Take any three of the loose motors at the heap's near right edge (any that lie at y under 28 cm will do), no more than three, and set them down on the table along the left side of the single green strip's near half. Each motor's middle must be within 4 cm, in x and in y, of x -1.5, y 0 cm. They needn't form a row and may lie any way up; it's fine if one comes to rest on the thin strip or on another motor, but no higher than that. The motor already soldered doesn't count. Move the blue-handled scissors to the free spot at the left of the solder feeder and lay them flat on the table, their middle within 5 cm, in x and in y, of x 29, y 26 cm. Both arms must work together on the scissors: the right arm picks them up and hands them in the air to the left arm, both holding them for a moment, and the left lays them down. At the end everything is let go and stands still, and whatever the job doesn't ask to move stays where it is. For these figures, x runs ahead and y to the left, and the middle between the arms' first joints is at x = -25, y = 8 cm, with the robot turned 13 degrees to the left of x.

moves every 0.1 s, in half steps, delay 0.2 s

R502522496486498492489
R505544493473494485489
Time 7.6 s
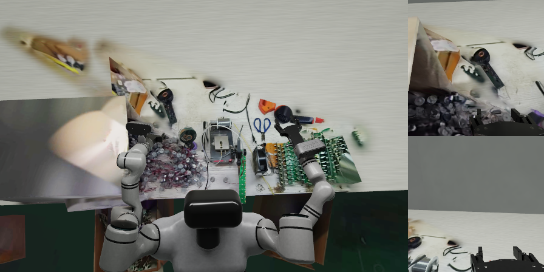C572 R585749350474526593596502527064e578741232 L446779345508582556599499487065e436740254

R508550493468492481482
R509550492467492479488e567476517
R508548493469492478482e566474522
R514548492469492478488
R512550493467492479482
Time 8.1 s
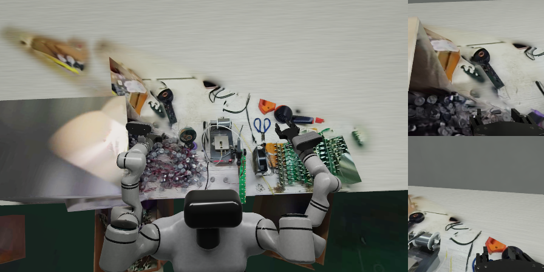C572 R586760348474551582595499531042e588738235 L446779345508582556599499487065e436740254

R510546494470492480488
R507526496481494488492
R505520497480496489500
R505526497473494485500
R504514500484494488500
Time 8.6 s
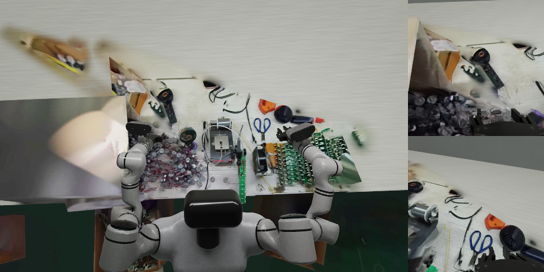C572 R588771346479573565593494537022e598732245 L446779345508582556599499487065e436740254

R506508499481496488500
R504516495470494485500
R504510502471492482500
R507510500471494482500
R505504501481494488500
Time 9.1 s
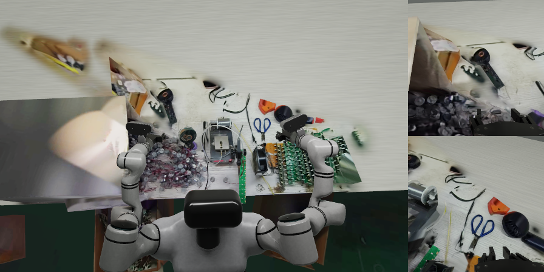C572 R588776345485588546590493543022e602726259 L446779345508582556599499487065e436740254

R504502502481494488500
R505512497473496485500
R501504502482496489500
R500498504495498496500
hold
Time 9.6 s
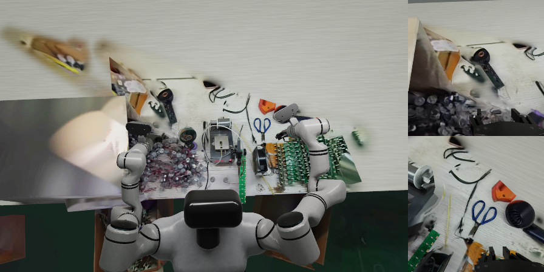C572 R589780344494596526587492548022e601718274 L446779345508582556599499487065e436740254

hold
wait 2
R500506509500508500500e494500506
R496522532503528505500e481508511
R485544555507546512500e463516519
R477560561508556514500e450522522
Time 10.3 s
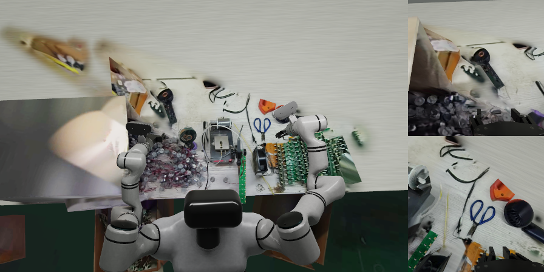C572 R590780346497597525590492543022e599717277 L446779345508582556599499487065e436740254

R473566554506556510500e446520522
R473558541505544509500e453516518
R479540524503524505500e469510511
R489518509501510502500e486506503
R493502504
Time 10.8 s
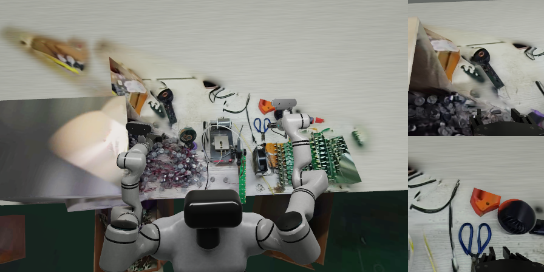C572 R586794358501595530600499499022e589721281 L446779345508582556599499487065e436740254

R496500500
R496500500
R497502499
R497502499
R497502499
R497502499
R497502499
R497502499
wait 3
R498516517
R497532534
R492536539
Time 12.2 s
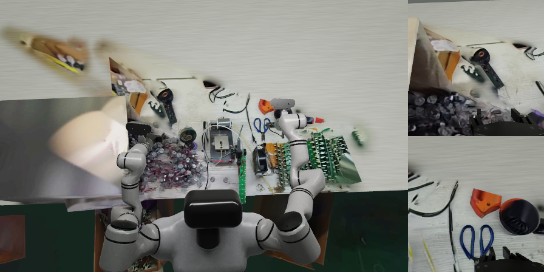C572 R585797360502595531600500496022e586721283 L446779345508582556599499487065e436740254

R490536535
R492532518
R493524508
R495514503
R495508503
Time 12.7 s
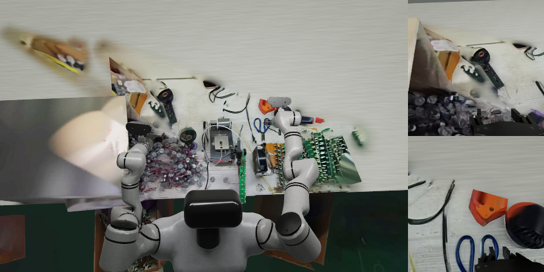C572 R585806366502595531600499496022e581716289 L446779345508582556599499487065e436740254

R495504503501500502489
R500500500500500500489
R500500500500500500493
hold
hold
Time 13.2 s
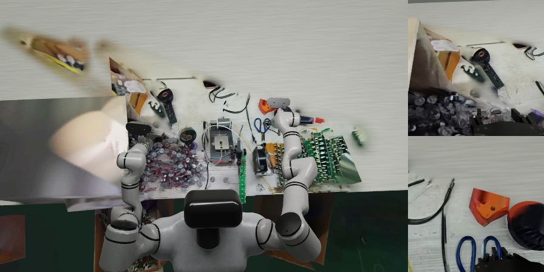C572 R585808366502595531600499497012e579716290 L446779345508582556599499487065e436740254

hold
R500498500500500500488
R500498500500500500488
R502500499500500500490
R502502499500500500490
R502500499500500500490
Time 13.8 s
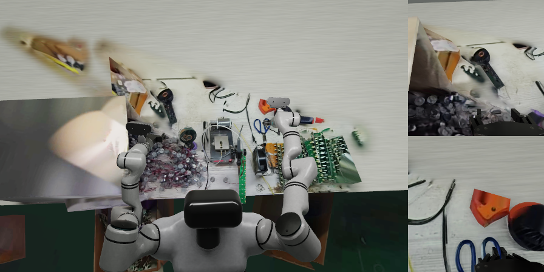C572 R585807367502595531600499497010e580716290 L446779345508582556599499487065e436740254

R500484500
R500466500
R505448501
R509438500
R509460500
R506488499
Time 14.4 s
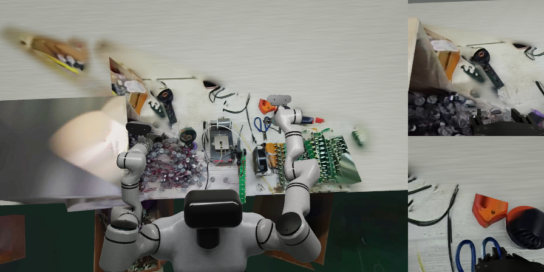C572 R584800367501595531600500497010e582717289 L446779345508582556599499487065e436740254

R504502495
hold
hold
R486460512500514504490
R470420524502530508490
R461394541508530509490
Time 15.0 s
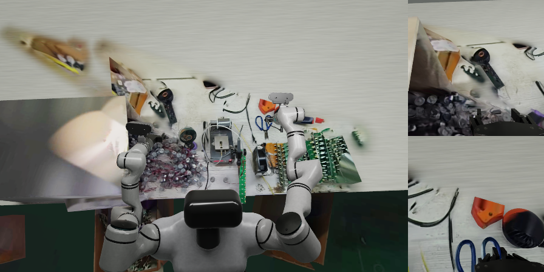C572 R585796367502595531600499497010e583716288 L446779345508582556599499487065e436740254

R463400535505530509490
R461402529505530509490
R454400529505530509490
R447404516505530509491
R440406509505530509491
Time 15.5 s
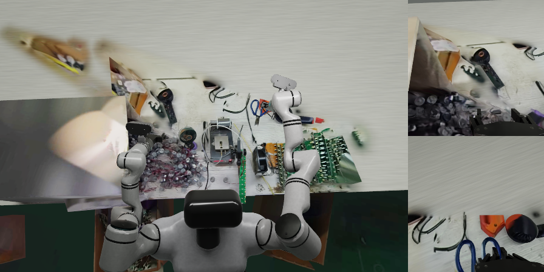C572 R576774373503594533594509468010e579708295 L446779345508582556599499487065e436740254

R432416493505530509491
R425422485505530509491
R416434474503528510491
R415438468503530510491
R414442462503530510491
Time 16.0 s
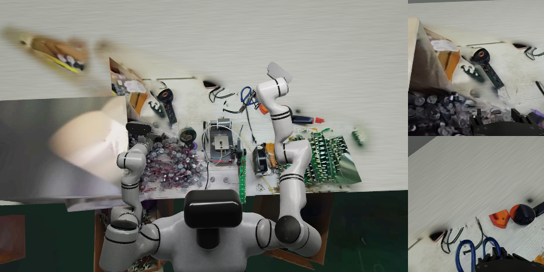C572 R558750372505593535576519438010e569699301 L446779345508582556599499487065e436740254

R414442462503528510491e458472508
R412444463503528510491e458462508
R415440464505528509491
R415440464505528509491
R414442462505528509491
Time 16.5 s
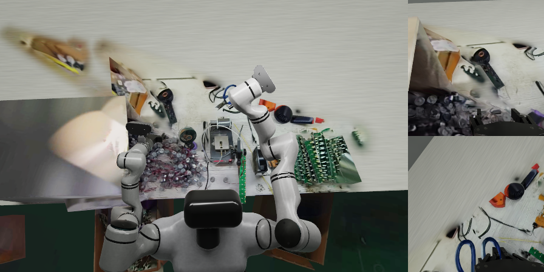C572 R539737364507593536554526420010e558694303 L446779345508582556599499487065e436740254

R449466476503514505491
R482488492e497484502
Re509490504
hold
hold
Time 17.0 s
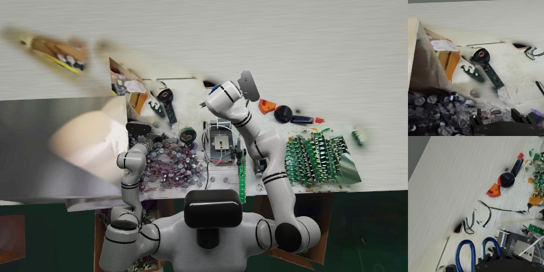C572 R524727357508592537538532413010e547686302 L446779345508582556599499487065e435740254

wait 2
L509492508503504501500e497498506
L536468528507518500500e484490525
L573438551515534503500e470476549
L602410561520548507500e460460571
L623392559523556508500e456442588
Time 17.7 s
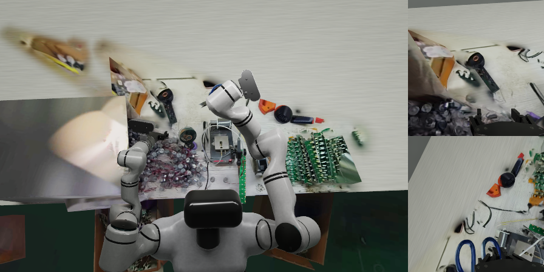C572 R524727357508592537538532413010e548686302 L450777347511581557598499482065e434739256

L631380547524562509500e459422597
L629378528522562515500e464406599
L617380511521556516500e474392596
L602386497519550517500e484386581
L581398488516542516500e492388567
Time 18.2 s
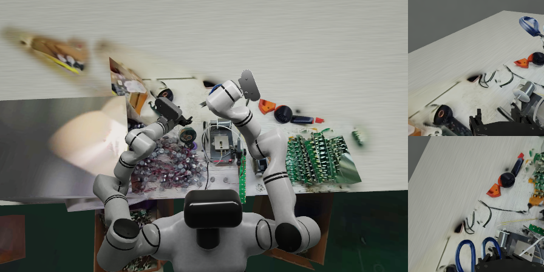C572 R524727357508592537538532413010e548686302 L485748358538572558573515433065e424720279

L563414485512534514500e497400548
L541436488509524511500e500422532
L523460492506512506500e501452518
L508482498e500480504
L500496500
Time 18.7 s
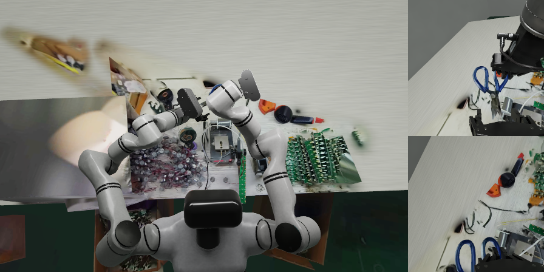C572 R524727357508592537538532413010e548686302 L502727355547571552547530417065e422697293

hold
hold
hold
L506496503501502502469
L510492506501502502469
L513490506501502502480
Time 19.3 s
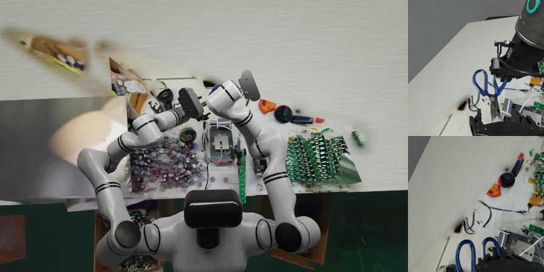C572 R524727357508592537538532413010e548686302 L503726355547571552546531417060e423695294

L513492506501502502495
L515492505
L515492505
L511496503500502500465
L504500500500502500465
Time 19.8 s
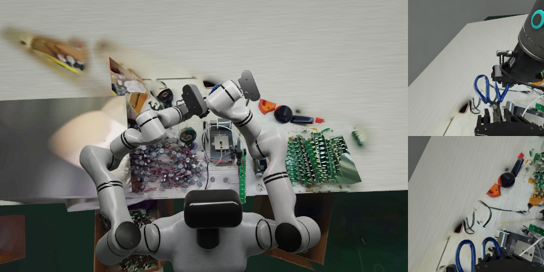C572 R524727357508592537538532413010e548686302 L505723357547571553545532417035e425693295

L502502499500502500478
L502500499500500500481
L502500499500500500481
L502500499500500500481
hold
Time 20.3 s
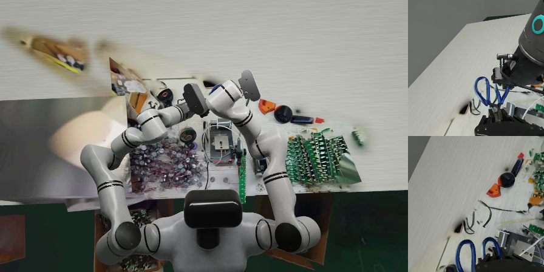C572 R524727357508592537538532413010e548686302 L506723357547571552544533416019e426692296

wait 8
R500500500500500500514
R500500500500500500507
hold
hold
hold
hold
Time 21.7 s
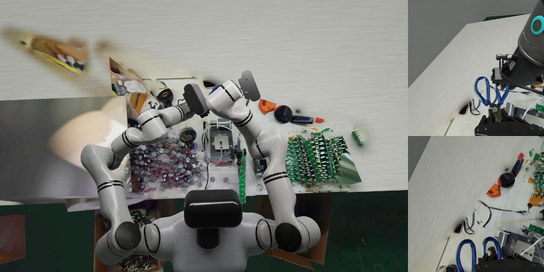C572 R524727357508592537537532413017e548685302 L506723357547571552544533416019e426692296

R499482494
R500464488
R518450487500500500518
R536448491500500500518
R526466497500502500512
R506488499e513484502
Re510492501
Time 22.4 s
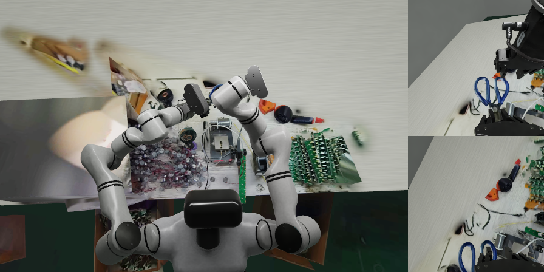C572 R529718355509592537537531413033e549680303 L506723357547571552544533416019e426692296

hold
hold
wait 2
L502504503e500504500
L502510512497500495490e502510499
L507520524495498491490e505520497
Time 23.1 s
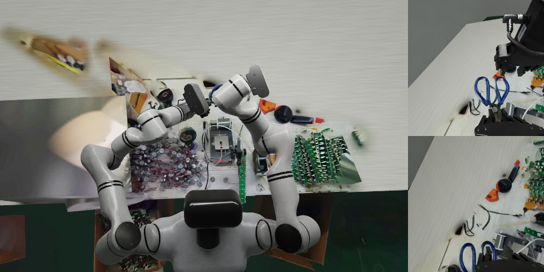C572 R529717355509593537537531413034e551678303 L506723357547571552544533416019e426693296

L505534534490496487490e509528495
L504546544489496485490e510536494
L498560552487492482490e513542490
L490576554487488482490e515548487
L481596555487486482490e516550484
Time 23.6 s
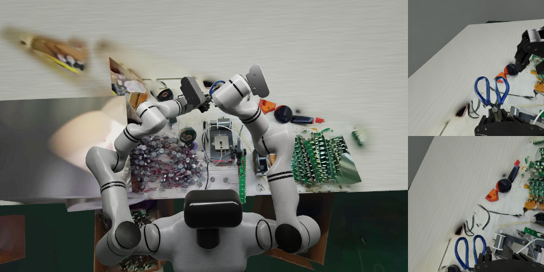C572 R529717355509593537537531413034e551678303 L506731366552569549549523416019e428699295

L471614551487484485490e518552483
L461628541486480487490e520550479
L455638526486480492490e522550478
L449648511486480496490e521546476
L448650493487482498490e521542476
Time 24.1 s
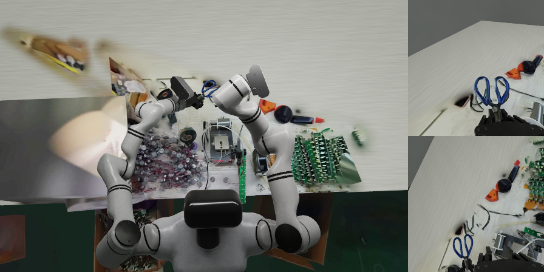C572 R529717355509593537537531413034e551678303 L498759379554568550562508422019e432711291

L451642479487484501490e518538476
L457628469488484502490e519532480
L467604466490488503490e514526480
L473580469491492505490e513518486
L486546480495496503490e509510492
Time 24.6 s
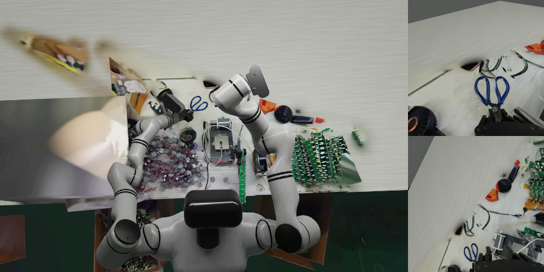C572 R529717355509593537537531413034e551678303 L484795376545574549573501432019e437720285

L498516492e503504498
L499504498
hold
hold
hold
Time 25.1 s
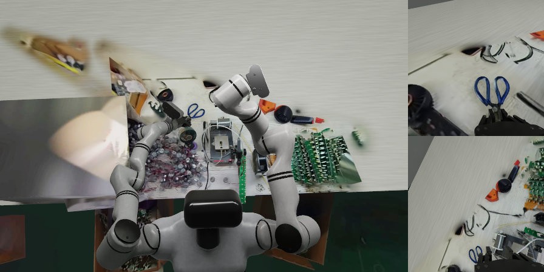C572 R529717355509593537537531413034e551678303 L481803372542577548575500434019e438722284

L499506503
L501514502
L505514501
L507514500
L505506501501498497514
L506502499499498498512
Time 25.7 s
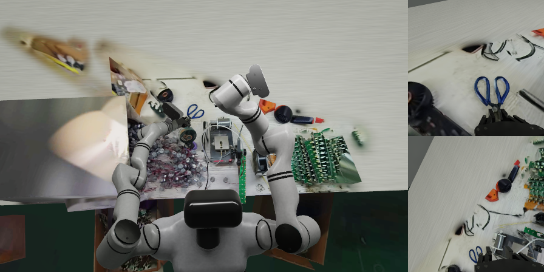C572 R529717355509593537537531413034e551678303 L480806373542577548575501434019e440721285

L503502498500500500510
L502502496
L502502496
L501504497
L501504497
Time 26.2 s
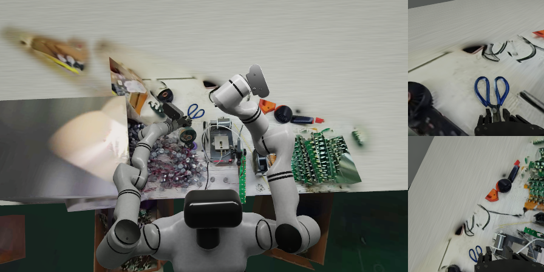C572 R529717355509593537537531413034e551678303 L481806373542576549576500435029e441721285

L502488499
L502476499
L494474497
L487478494
L485476495
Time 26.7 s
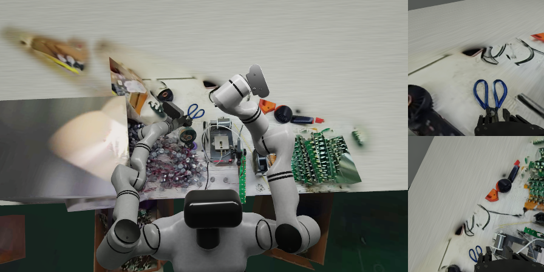C572 R529717355509593537537531413034e551678303 L482803373543576549576500435029e439722284

L484478493
L483478494
L482480492
L487488494
L494500497e489494501
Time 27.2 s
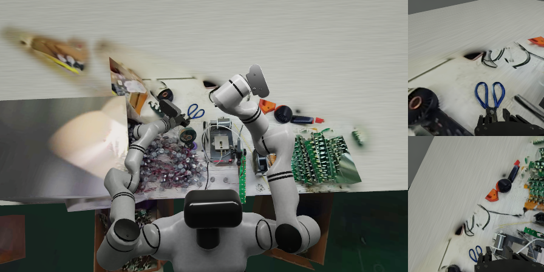C572 R529717355509593537537531413034e551678303 L479796372543576549575500434029e433723281

L496504498e493492504
L497498502
hold
hold
hold
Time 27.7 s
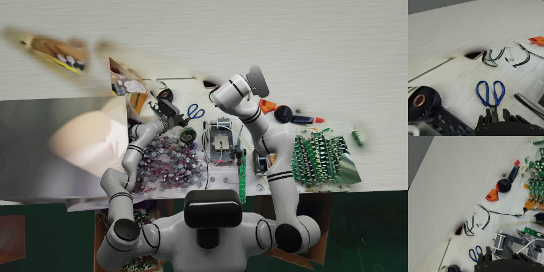C572 R529717355509593537537531413034e551678303 L478795371542576549575500434029e430723281

hold
R496502500502498499500e500502500
R481508504503492498500e497506499
R457520506506484494500e490512499
R434534501508476493500e485518497
R413548492508468493500e482522497
R398566478506462490500e478526494
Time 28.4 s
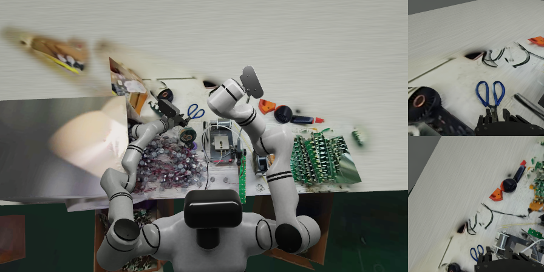C572 R523719356509591541544533417034e550680303 L478795371542576549575500434029e430723281

R387584456501456490500e475528493
R382600431498452492500e474532492
R388618405492450491500e475532489
R403632378485450490500e474532487
R425638356478452490500e473532485
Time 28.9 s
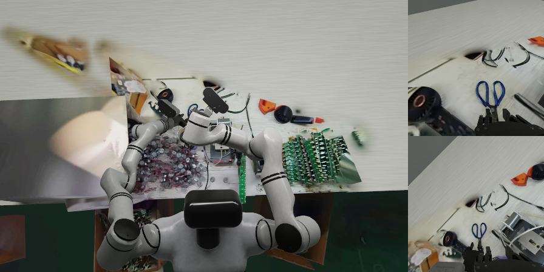C572 R497740346500589545574530440034e544686301 L478795371542576549575500434029e430723281

R451638341474456487500e475532484
R477630336472462488500e478530485
R501616340472468488500e480526486
R521598355474474487500e483522487
R526576377477478488500e484518488
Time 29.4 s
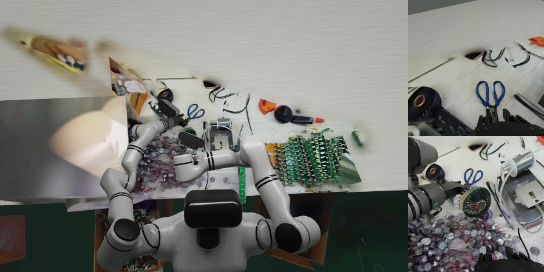C572 R484775308496597525594512468034e539694298 L478795371542576549575500434029e430723281

R525554407482484489500e488514491
R518530446490492494500e494510494
R507512475e499504498
R500502493
R500500496
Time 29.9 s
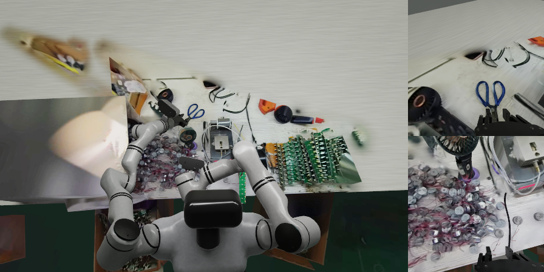C572 R490790286502599511598500480034e536697296 L478795371542576549575500434029e430723281

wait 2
R507514505500484500500
R518530511500470500500
R523534517500470500500
R522534515501470502500
R518536515501468502500e521498509
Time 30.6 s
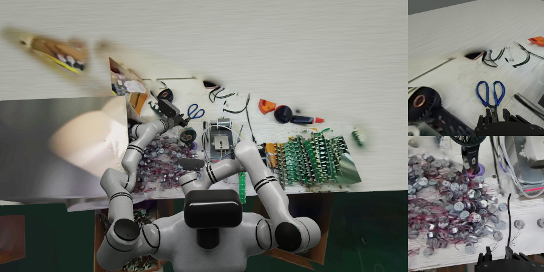C572 R493794286501599510600499495034e538699297 L478795371542576549575500434029e430723281

R514538513500468500500e516502504
R507534508500476500500
R502532503500482500500
R498526497498490501500
R498520497
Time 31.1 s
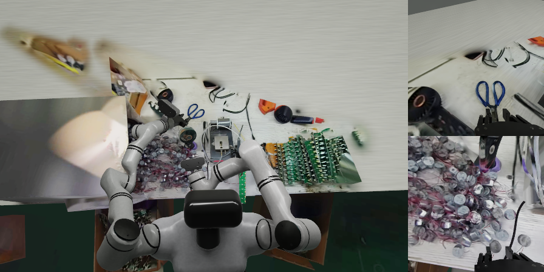C572 R497803289498599510598499522034e543700298 L478795371542576549575500434029e430723281

R499512498500500500466
R497504499500500500466
R497502499501500502478
R497502499501500502478
R499500498500498500478
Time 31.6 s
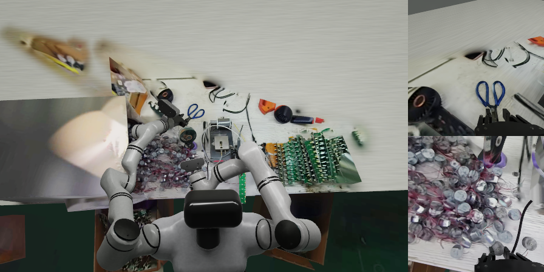C572 R496806289498599510597500523023e543702297 L478795371542576549575500434029e430723281

R499470498
R499440498
R499458505
R502488508
hold
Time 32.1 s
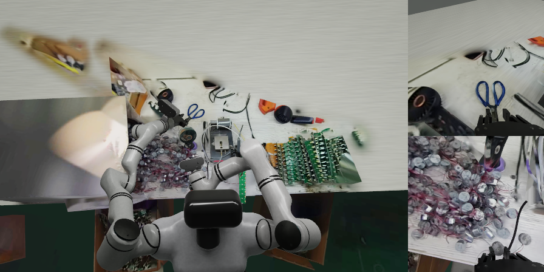C572 R496800288497599510597501524023e544699299 L478795371542576549575500434029e430723281

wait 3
R530500499500508500490
R559502498500516500490
R572504505502520499490
R570502506502520499490
R568502502500518500490e572522500
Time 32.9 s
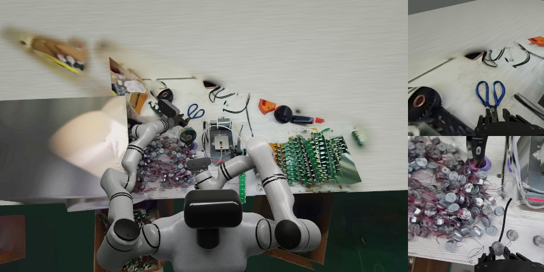C572 R502799288498599510598500518023e548698300 L478795371542576549575500434029e430723281

R569504504500520500490e578528495
R570504501500522500490
R570504501500520500490
R541502504500512500490
R534502503500510500490e548522484
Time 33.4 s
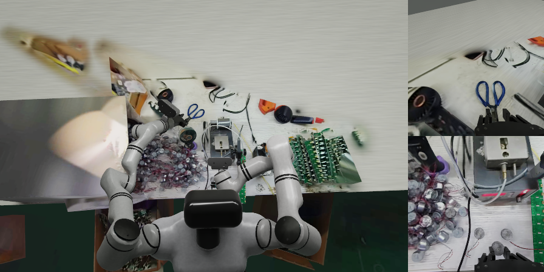C572 R520800288500599510600500500023e565702300 L478795371542576549575500434029e430723281

R535502501501510502490e554528478
R543504499500510500490
R526502501500506500490
R516510500
R509516500e523528480
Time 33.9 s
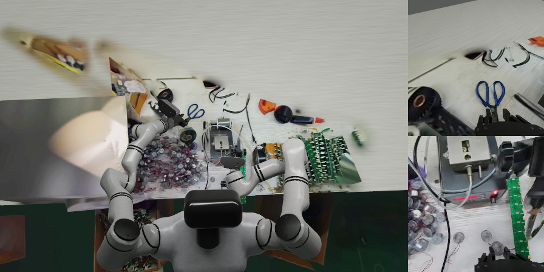C572 R531800289501599510600500491023e577705297 L478795371542576549575500434029e430723281

R507518500e523534475
R505516497
R503514498
R504514500
R504514500e516524479
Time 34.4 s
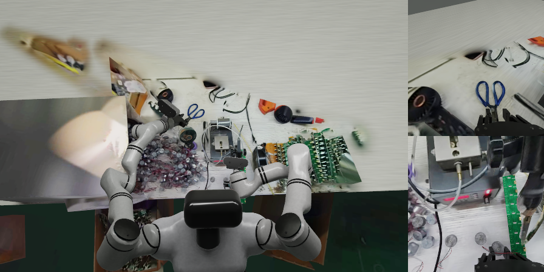C572 R534804289502599511599499490023e582709294 L478795371542576549575500434029e430723281

R503510501e515526478
R498506497
R497502499
hold
hold
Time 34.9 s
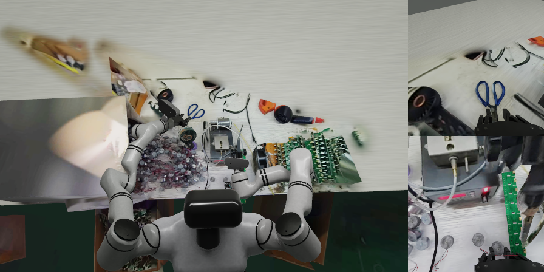C572 R536806289502599510599499490023e584713291 L478795371542576549575500434029e430723281

hold
hold
R498500501501502502514
R498500501501500502509
R499500498500500500506
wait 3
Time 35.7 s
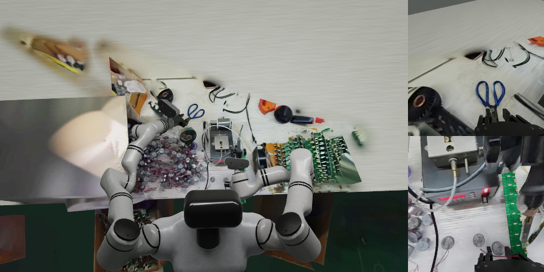C572 R535806289501599511599500489031e584713291 L478795371542576549575500434029e430723281

R491478500500496500500
R485458502500494500500
R457450509500478500500
R438452512500466500500
R420452513501462502500
R424452511500462500500
R421452511500462500500
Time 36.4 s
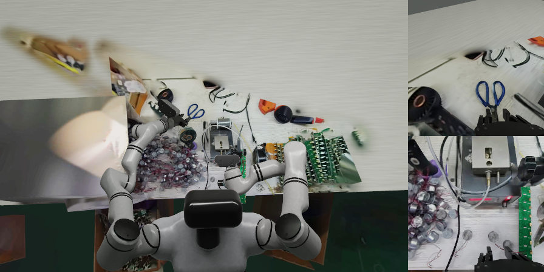C572 R525796291499599511600500507031e576707296 L478795371542576549575500434029e430723281

R423454510500462500500
R455472505500478500500
R488492500
hold
hold
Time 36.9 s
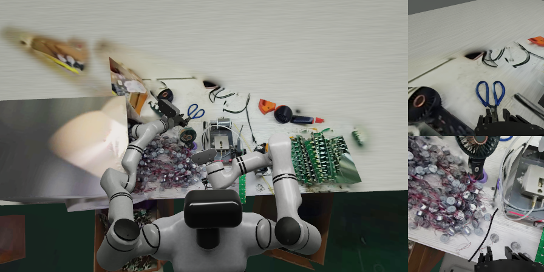C572 R509786293496599510594500534031e562700301 L478795371542576549575500434029e430723281

hold
R489514501500484500500
R478530506500468500500
R470534508500464500500
R472534507500464500500
R472534507501464502500
R472534507501464502500
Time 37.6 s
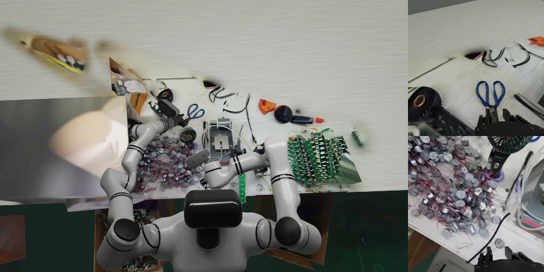C572 R506792294495599509584499554031e560701301 L478795371542576549575500434029e430723281

R474536508498464501500
R480538505498464501500
R488536500500478500500
R494532497500490500500
R497526499
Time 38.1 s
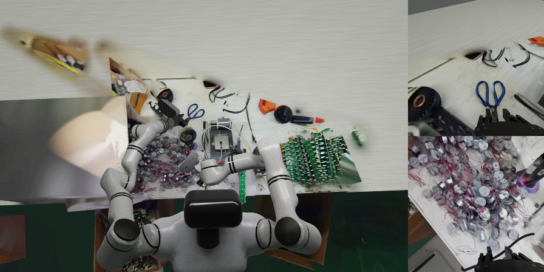C572 R500801296492599507562500579031e557704299 L478795371542576549575500434029e430723281

R497520499
R497510499498500501469
R499504498498500501469
R500502500501500502477
R500500500501500502477
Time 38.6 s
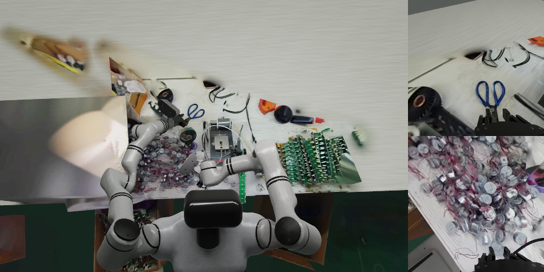C572 R500806296492599506559500581023e555706298 L478795371542576549575500434029e430723281

R500500500500500500477
R500472500
R500442500
R499456505
R504486507
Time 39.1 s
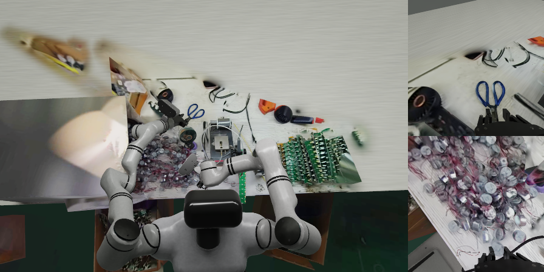C572 R500803295492599506559500581023e556705299 L478795371542576549575500434029e430723281

R504498502
hold
hold
R526500492500508500490
R551502485500514500490
R564504484500516500490
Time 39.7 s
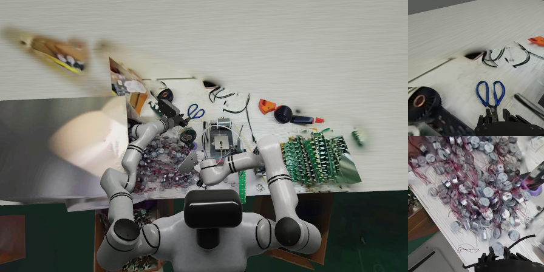C572 R500799296491599506559500581023e556702300 L478795371542576549575500434029e430723281

R562502488500518500490
R563502485500516500490
R563502485502516499490
R563502485502516499490
R561502486500516500490e562520476
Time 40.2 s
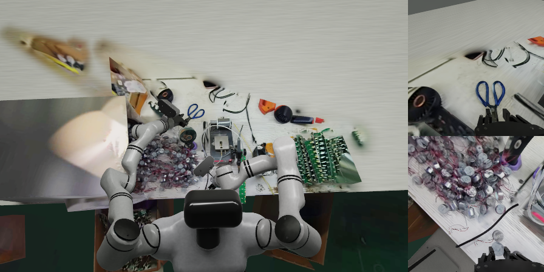C572 R516799290492599507571500570023e571704299 L478795371542576549575500434029e430723281

R563502485500518500490e565524469
R562504483500518500490
R538502490500510500490
R533502493500508500490
R534502492500506500490
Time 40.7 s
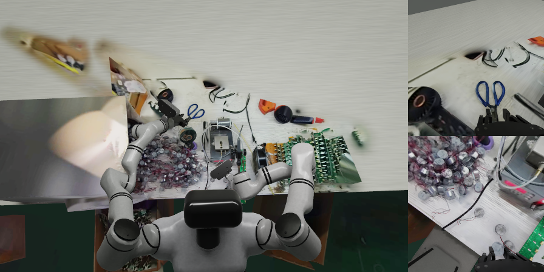C572 R531800285494599508580500559023e585707293 L478795371542576549575500434029e430723281

R538502490500506500490e539516468
R520500495e531522469
R514510497
R506516499
R507518500
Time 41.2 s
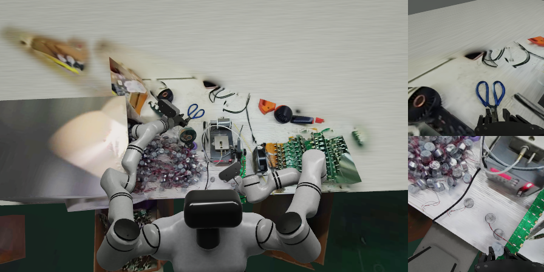C572 R538801283494599508583501556023e593709288 L478795371542576549575500434029e430723281

R504516500e509522479
R503514498e508526474
R502514496
R503514501
R500510500
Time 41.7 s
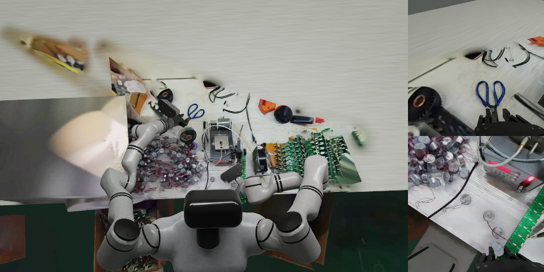C572 R540804283494599508583500556023e596713284 L478795371542576549575500434029e430723281

R500504500e502514487
Re500514488
hold
hold
hold
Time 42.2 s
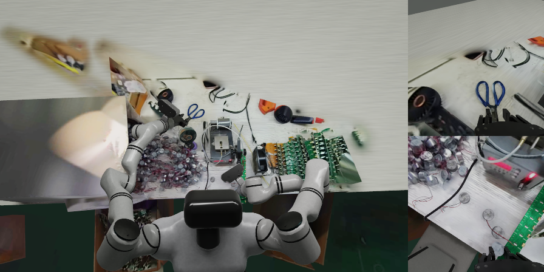C572 R540806283494599508583501556023e597715281 L478795371542576549575500434029e430723281

hold
hold
hold
R500500500502500499514
R500500500502500499508
R498500497500500500506
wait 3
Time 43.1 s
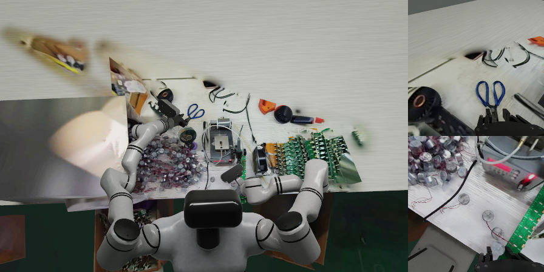C572 R540806283494599509583500556031e595715282 L478795371542576549575500434029e430723281

R495480499498502501500
R491462500498506501500
R469454515500520500500
R448456523501532497500
R430456522500532500500
R429458517498532501500
R432458518500532500500
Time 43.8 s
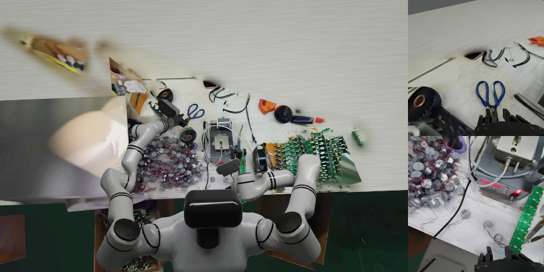C572 R532796286496599510592500538031e587716286 L478795371542576549575500434029e430723281

R432458518500532500500
R457476509500516500500
R486494499
hold
hold
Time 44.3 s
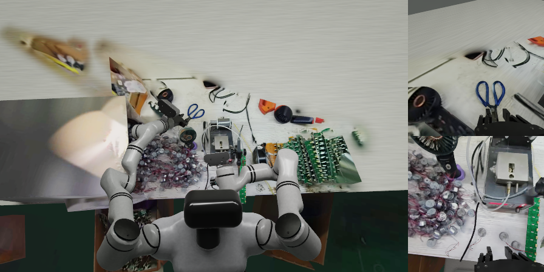C572 R519788291498599511599500515031e570717292 L478795371542576549575500434029e430723281

hold
R487520510500506500500
R474540519500514500500
R466546522501516502500
R465548520498516501500
R474552515498516501500e478504499
R482550508501512502500e484500500
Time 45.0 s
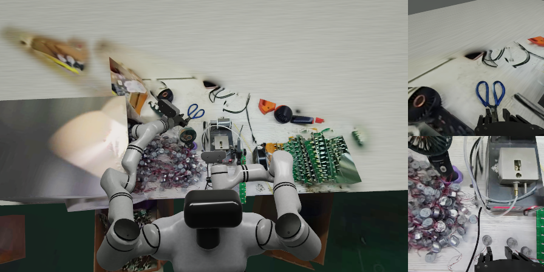C572 R514796294500599511600500505031e566719290 L478795371542576549575500434029e430723281

R490528503501506502500
R495520503
R497524502
R498516501500500500469
R497504499500500500469e497492506
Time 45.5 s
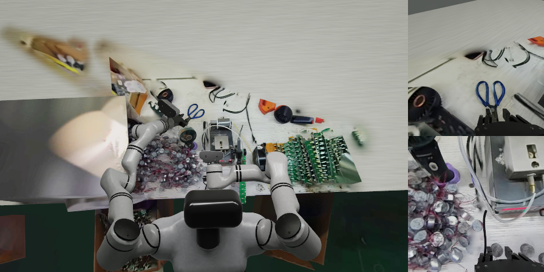C572 R511804296500599511600500498031e564721290 L478795371542576549575500434029e430723281

R498500501500500500477e498490508
R500500500500500500477
R501500502500500500477
R501470502
R501440502
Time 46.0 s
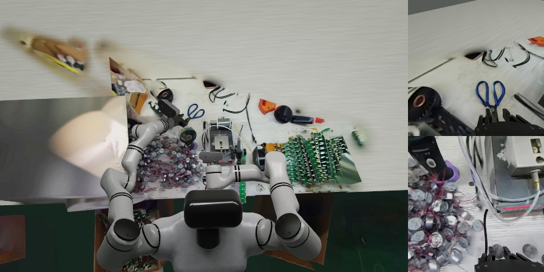C572 R511806296500599510600500497023e563720290 L478795371542576549575500434029e430723281

R499458505
R502488503
hold
hold
hold
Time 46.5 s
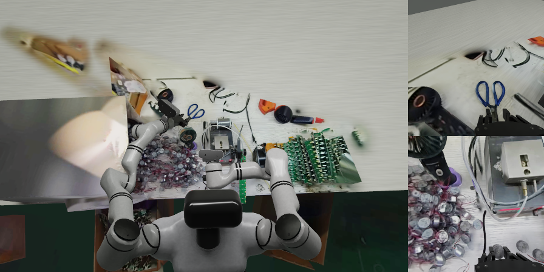C572 R511799296500599510600500498023e564718292 L478795371542576549575500434029e430723281

R522502490500512500490
R544504477500524500490
R558508472500528500490
R554506474500530500490
R533504486500518500490e523500496
R527504487500514500490e520498498
R531504485500516500490
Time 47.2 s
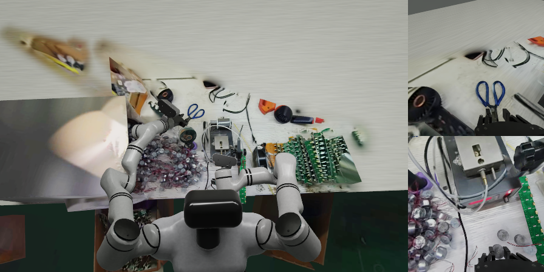C572 R521800290502599510597500477023e571721288 L478795371542576549575500434030e430723281

R532506484499516498490
R521502493502510499490
R511510496
R506516499500502500490
R503516498
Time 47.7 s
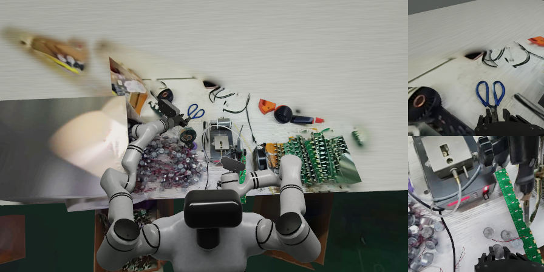C572 R527801287504599510594500466023e576722287 L478795371542576549575500434030e430723281

R504516500
R503516498500502500490
R504514500
R503514498501504502490
R502510499
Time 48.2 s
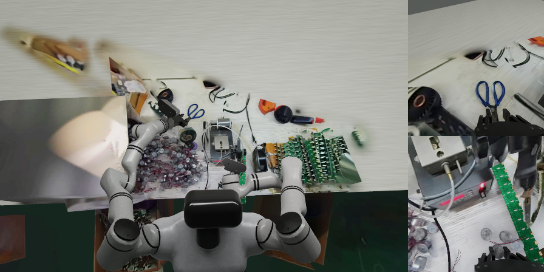C572 R529805286504599510594500465023e577723285 L478795371542576549575500434030e430723281

hold
hold
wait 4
R500500500500500500514
R500500500500500500508
R500500500500500500506
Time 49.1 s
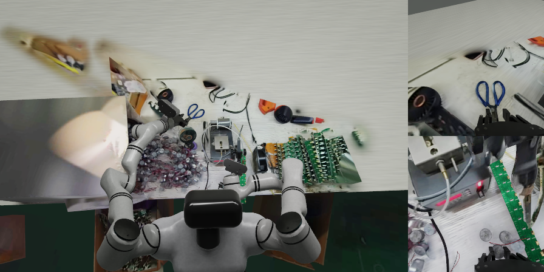C572 R529806286503599510593501463024e578723284 L478795371542576549575500434030e430723281

hold
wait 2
R497476499
R495452499
R481428499
R472418500
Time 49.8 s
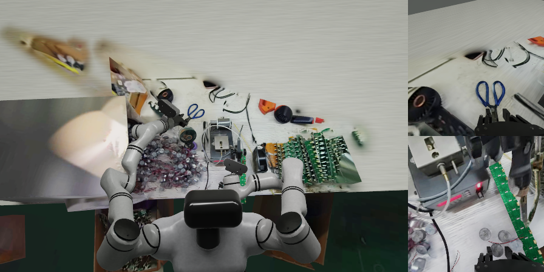C572 R529803286504599510593500463031e577723285 L478795371542576549575500434030e430723281

R477450497
R493486495
R498498497
R498498497
hold
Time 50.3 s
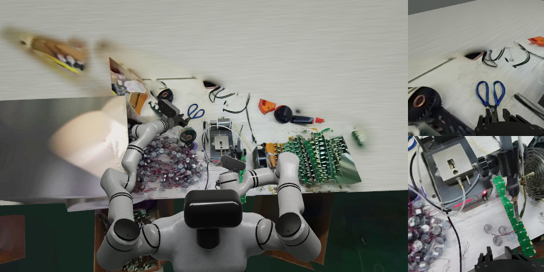C572 R526791286504599510593501463031e572720289 L478795371542576549575500434030e430723281

hold
hold
hold
hold
hold
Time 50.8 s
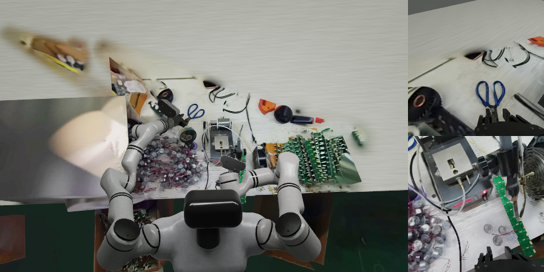C572 R526791286504599510593500463031e572720289 L478795371542576549575500434030e430723281

hold
hold
hold
hold
hold
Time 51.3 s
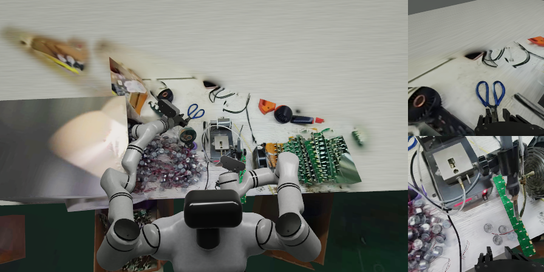C572 R525791285504599510593500463031e572720289 L478795371542576549575500434030e430723281

done
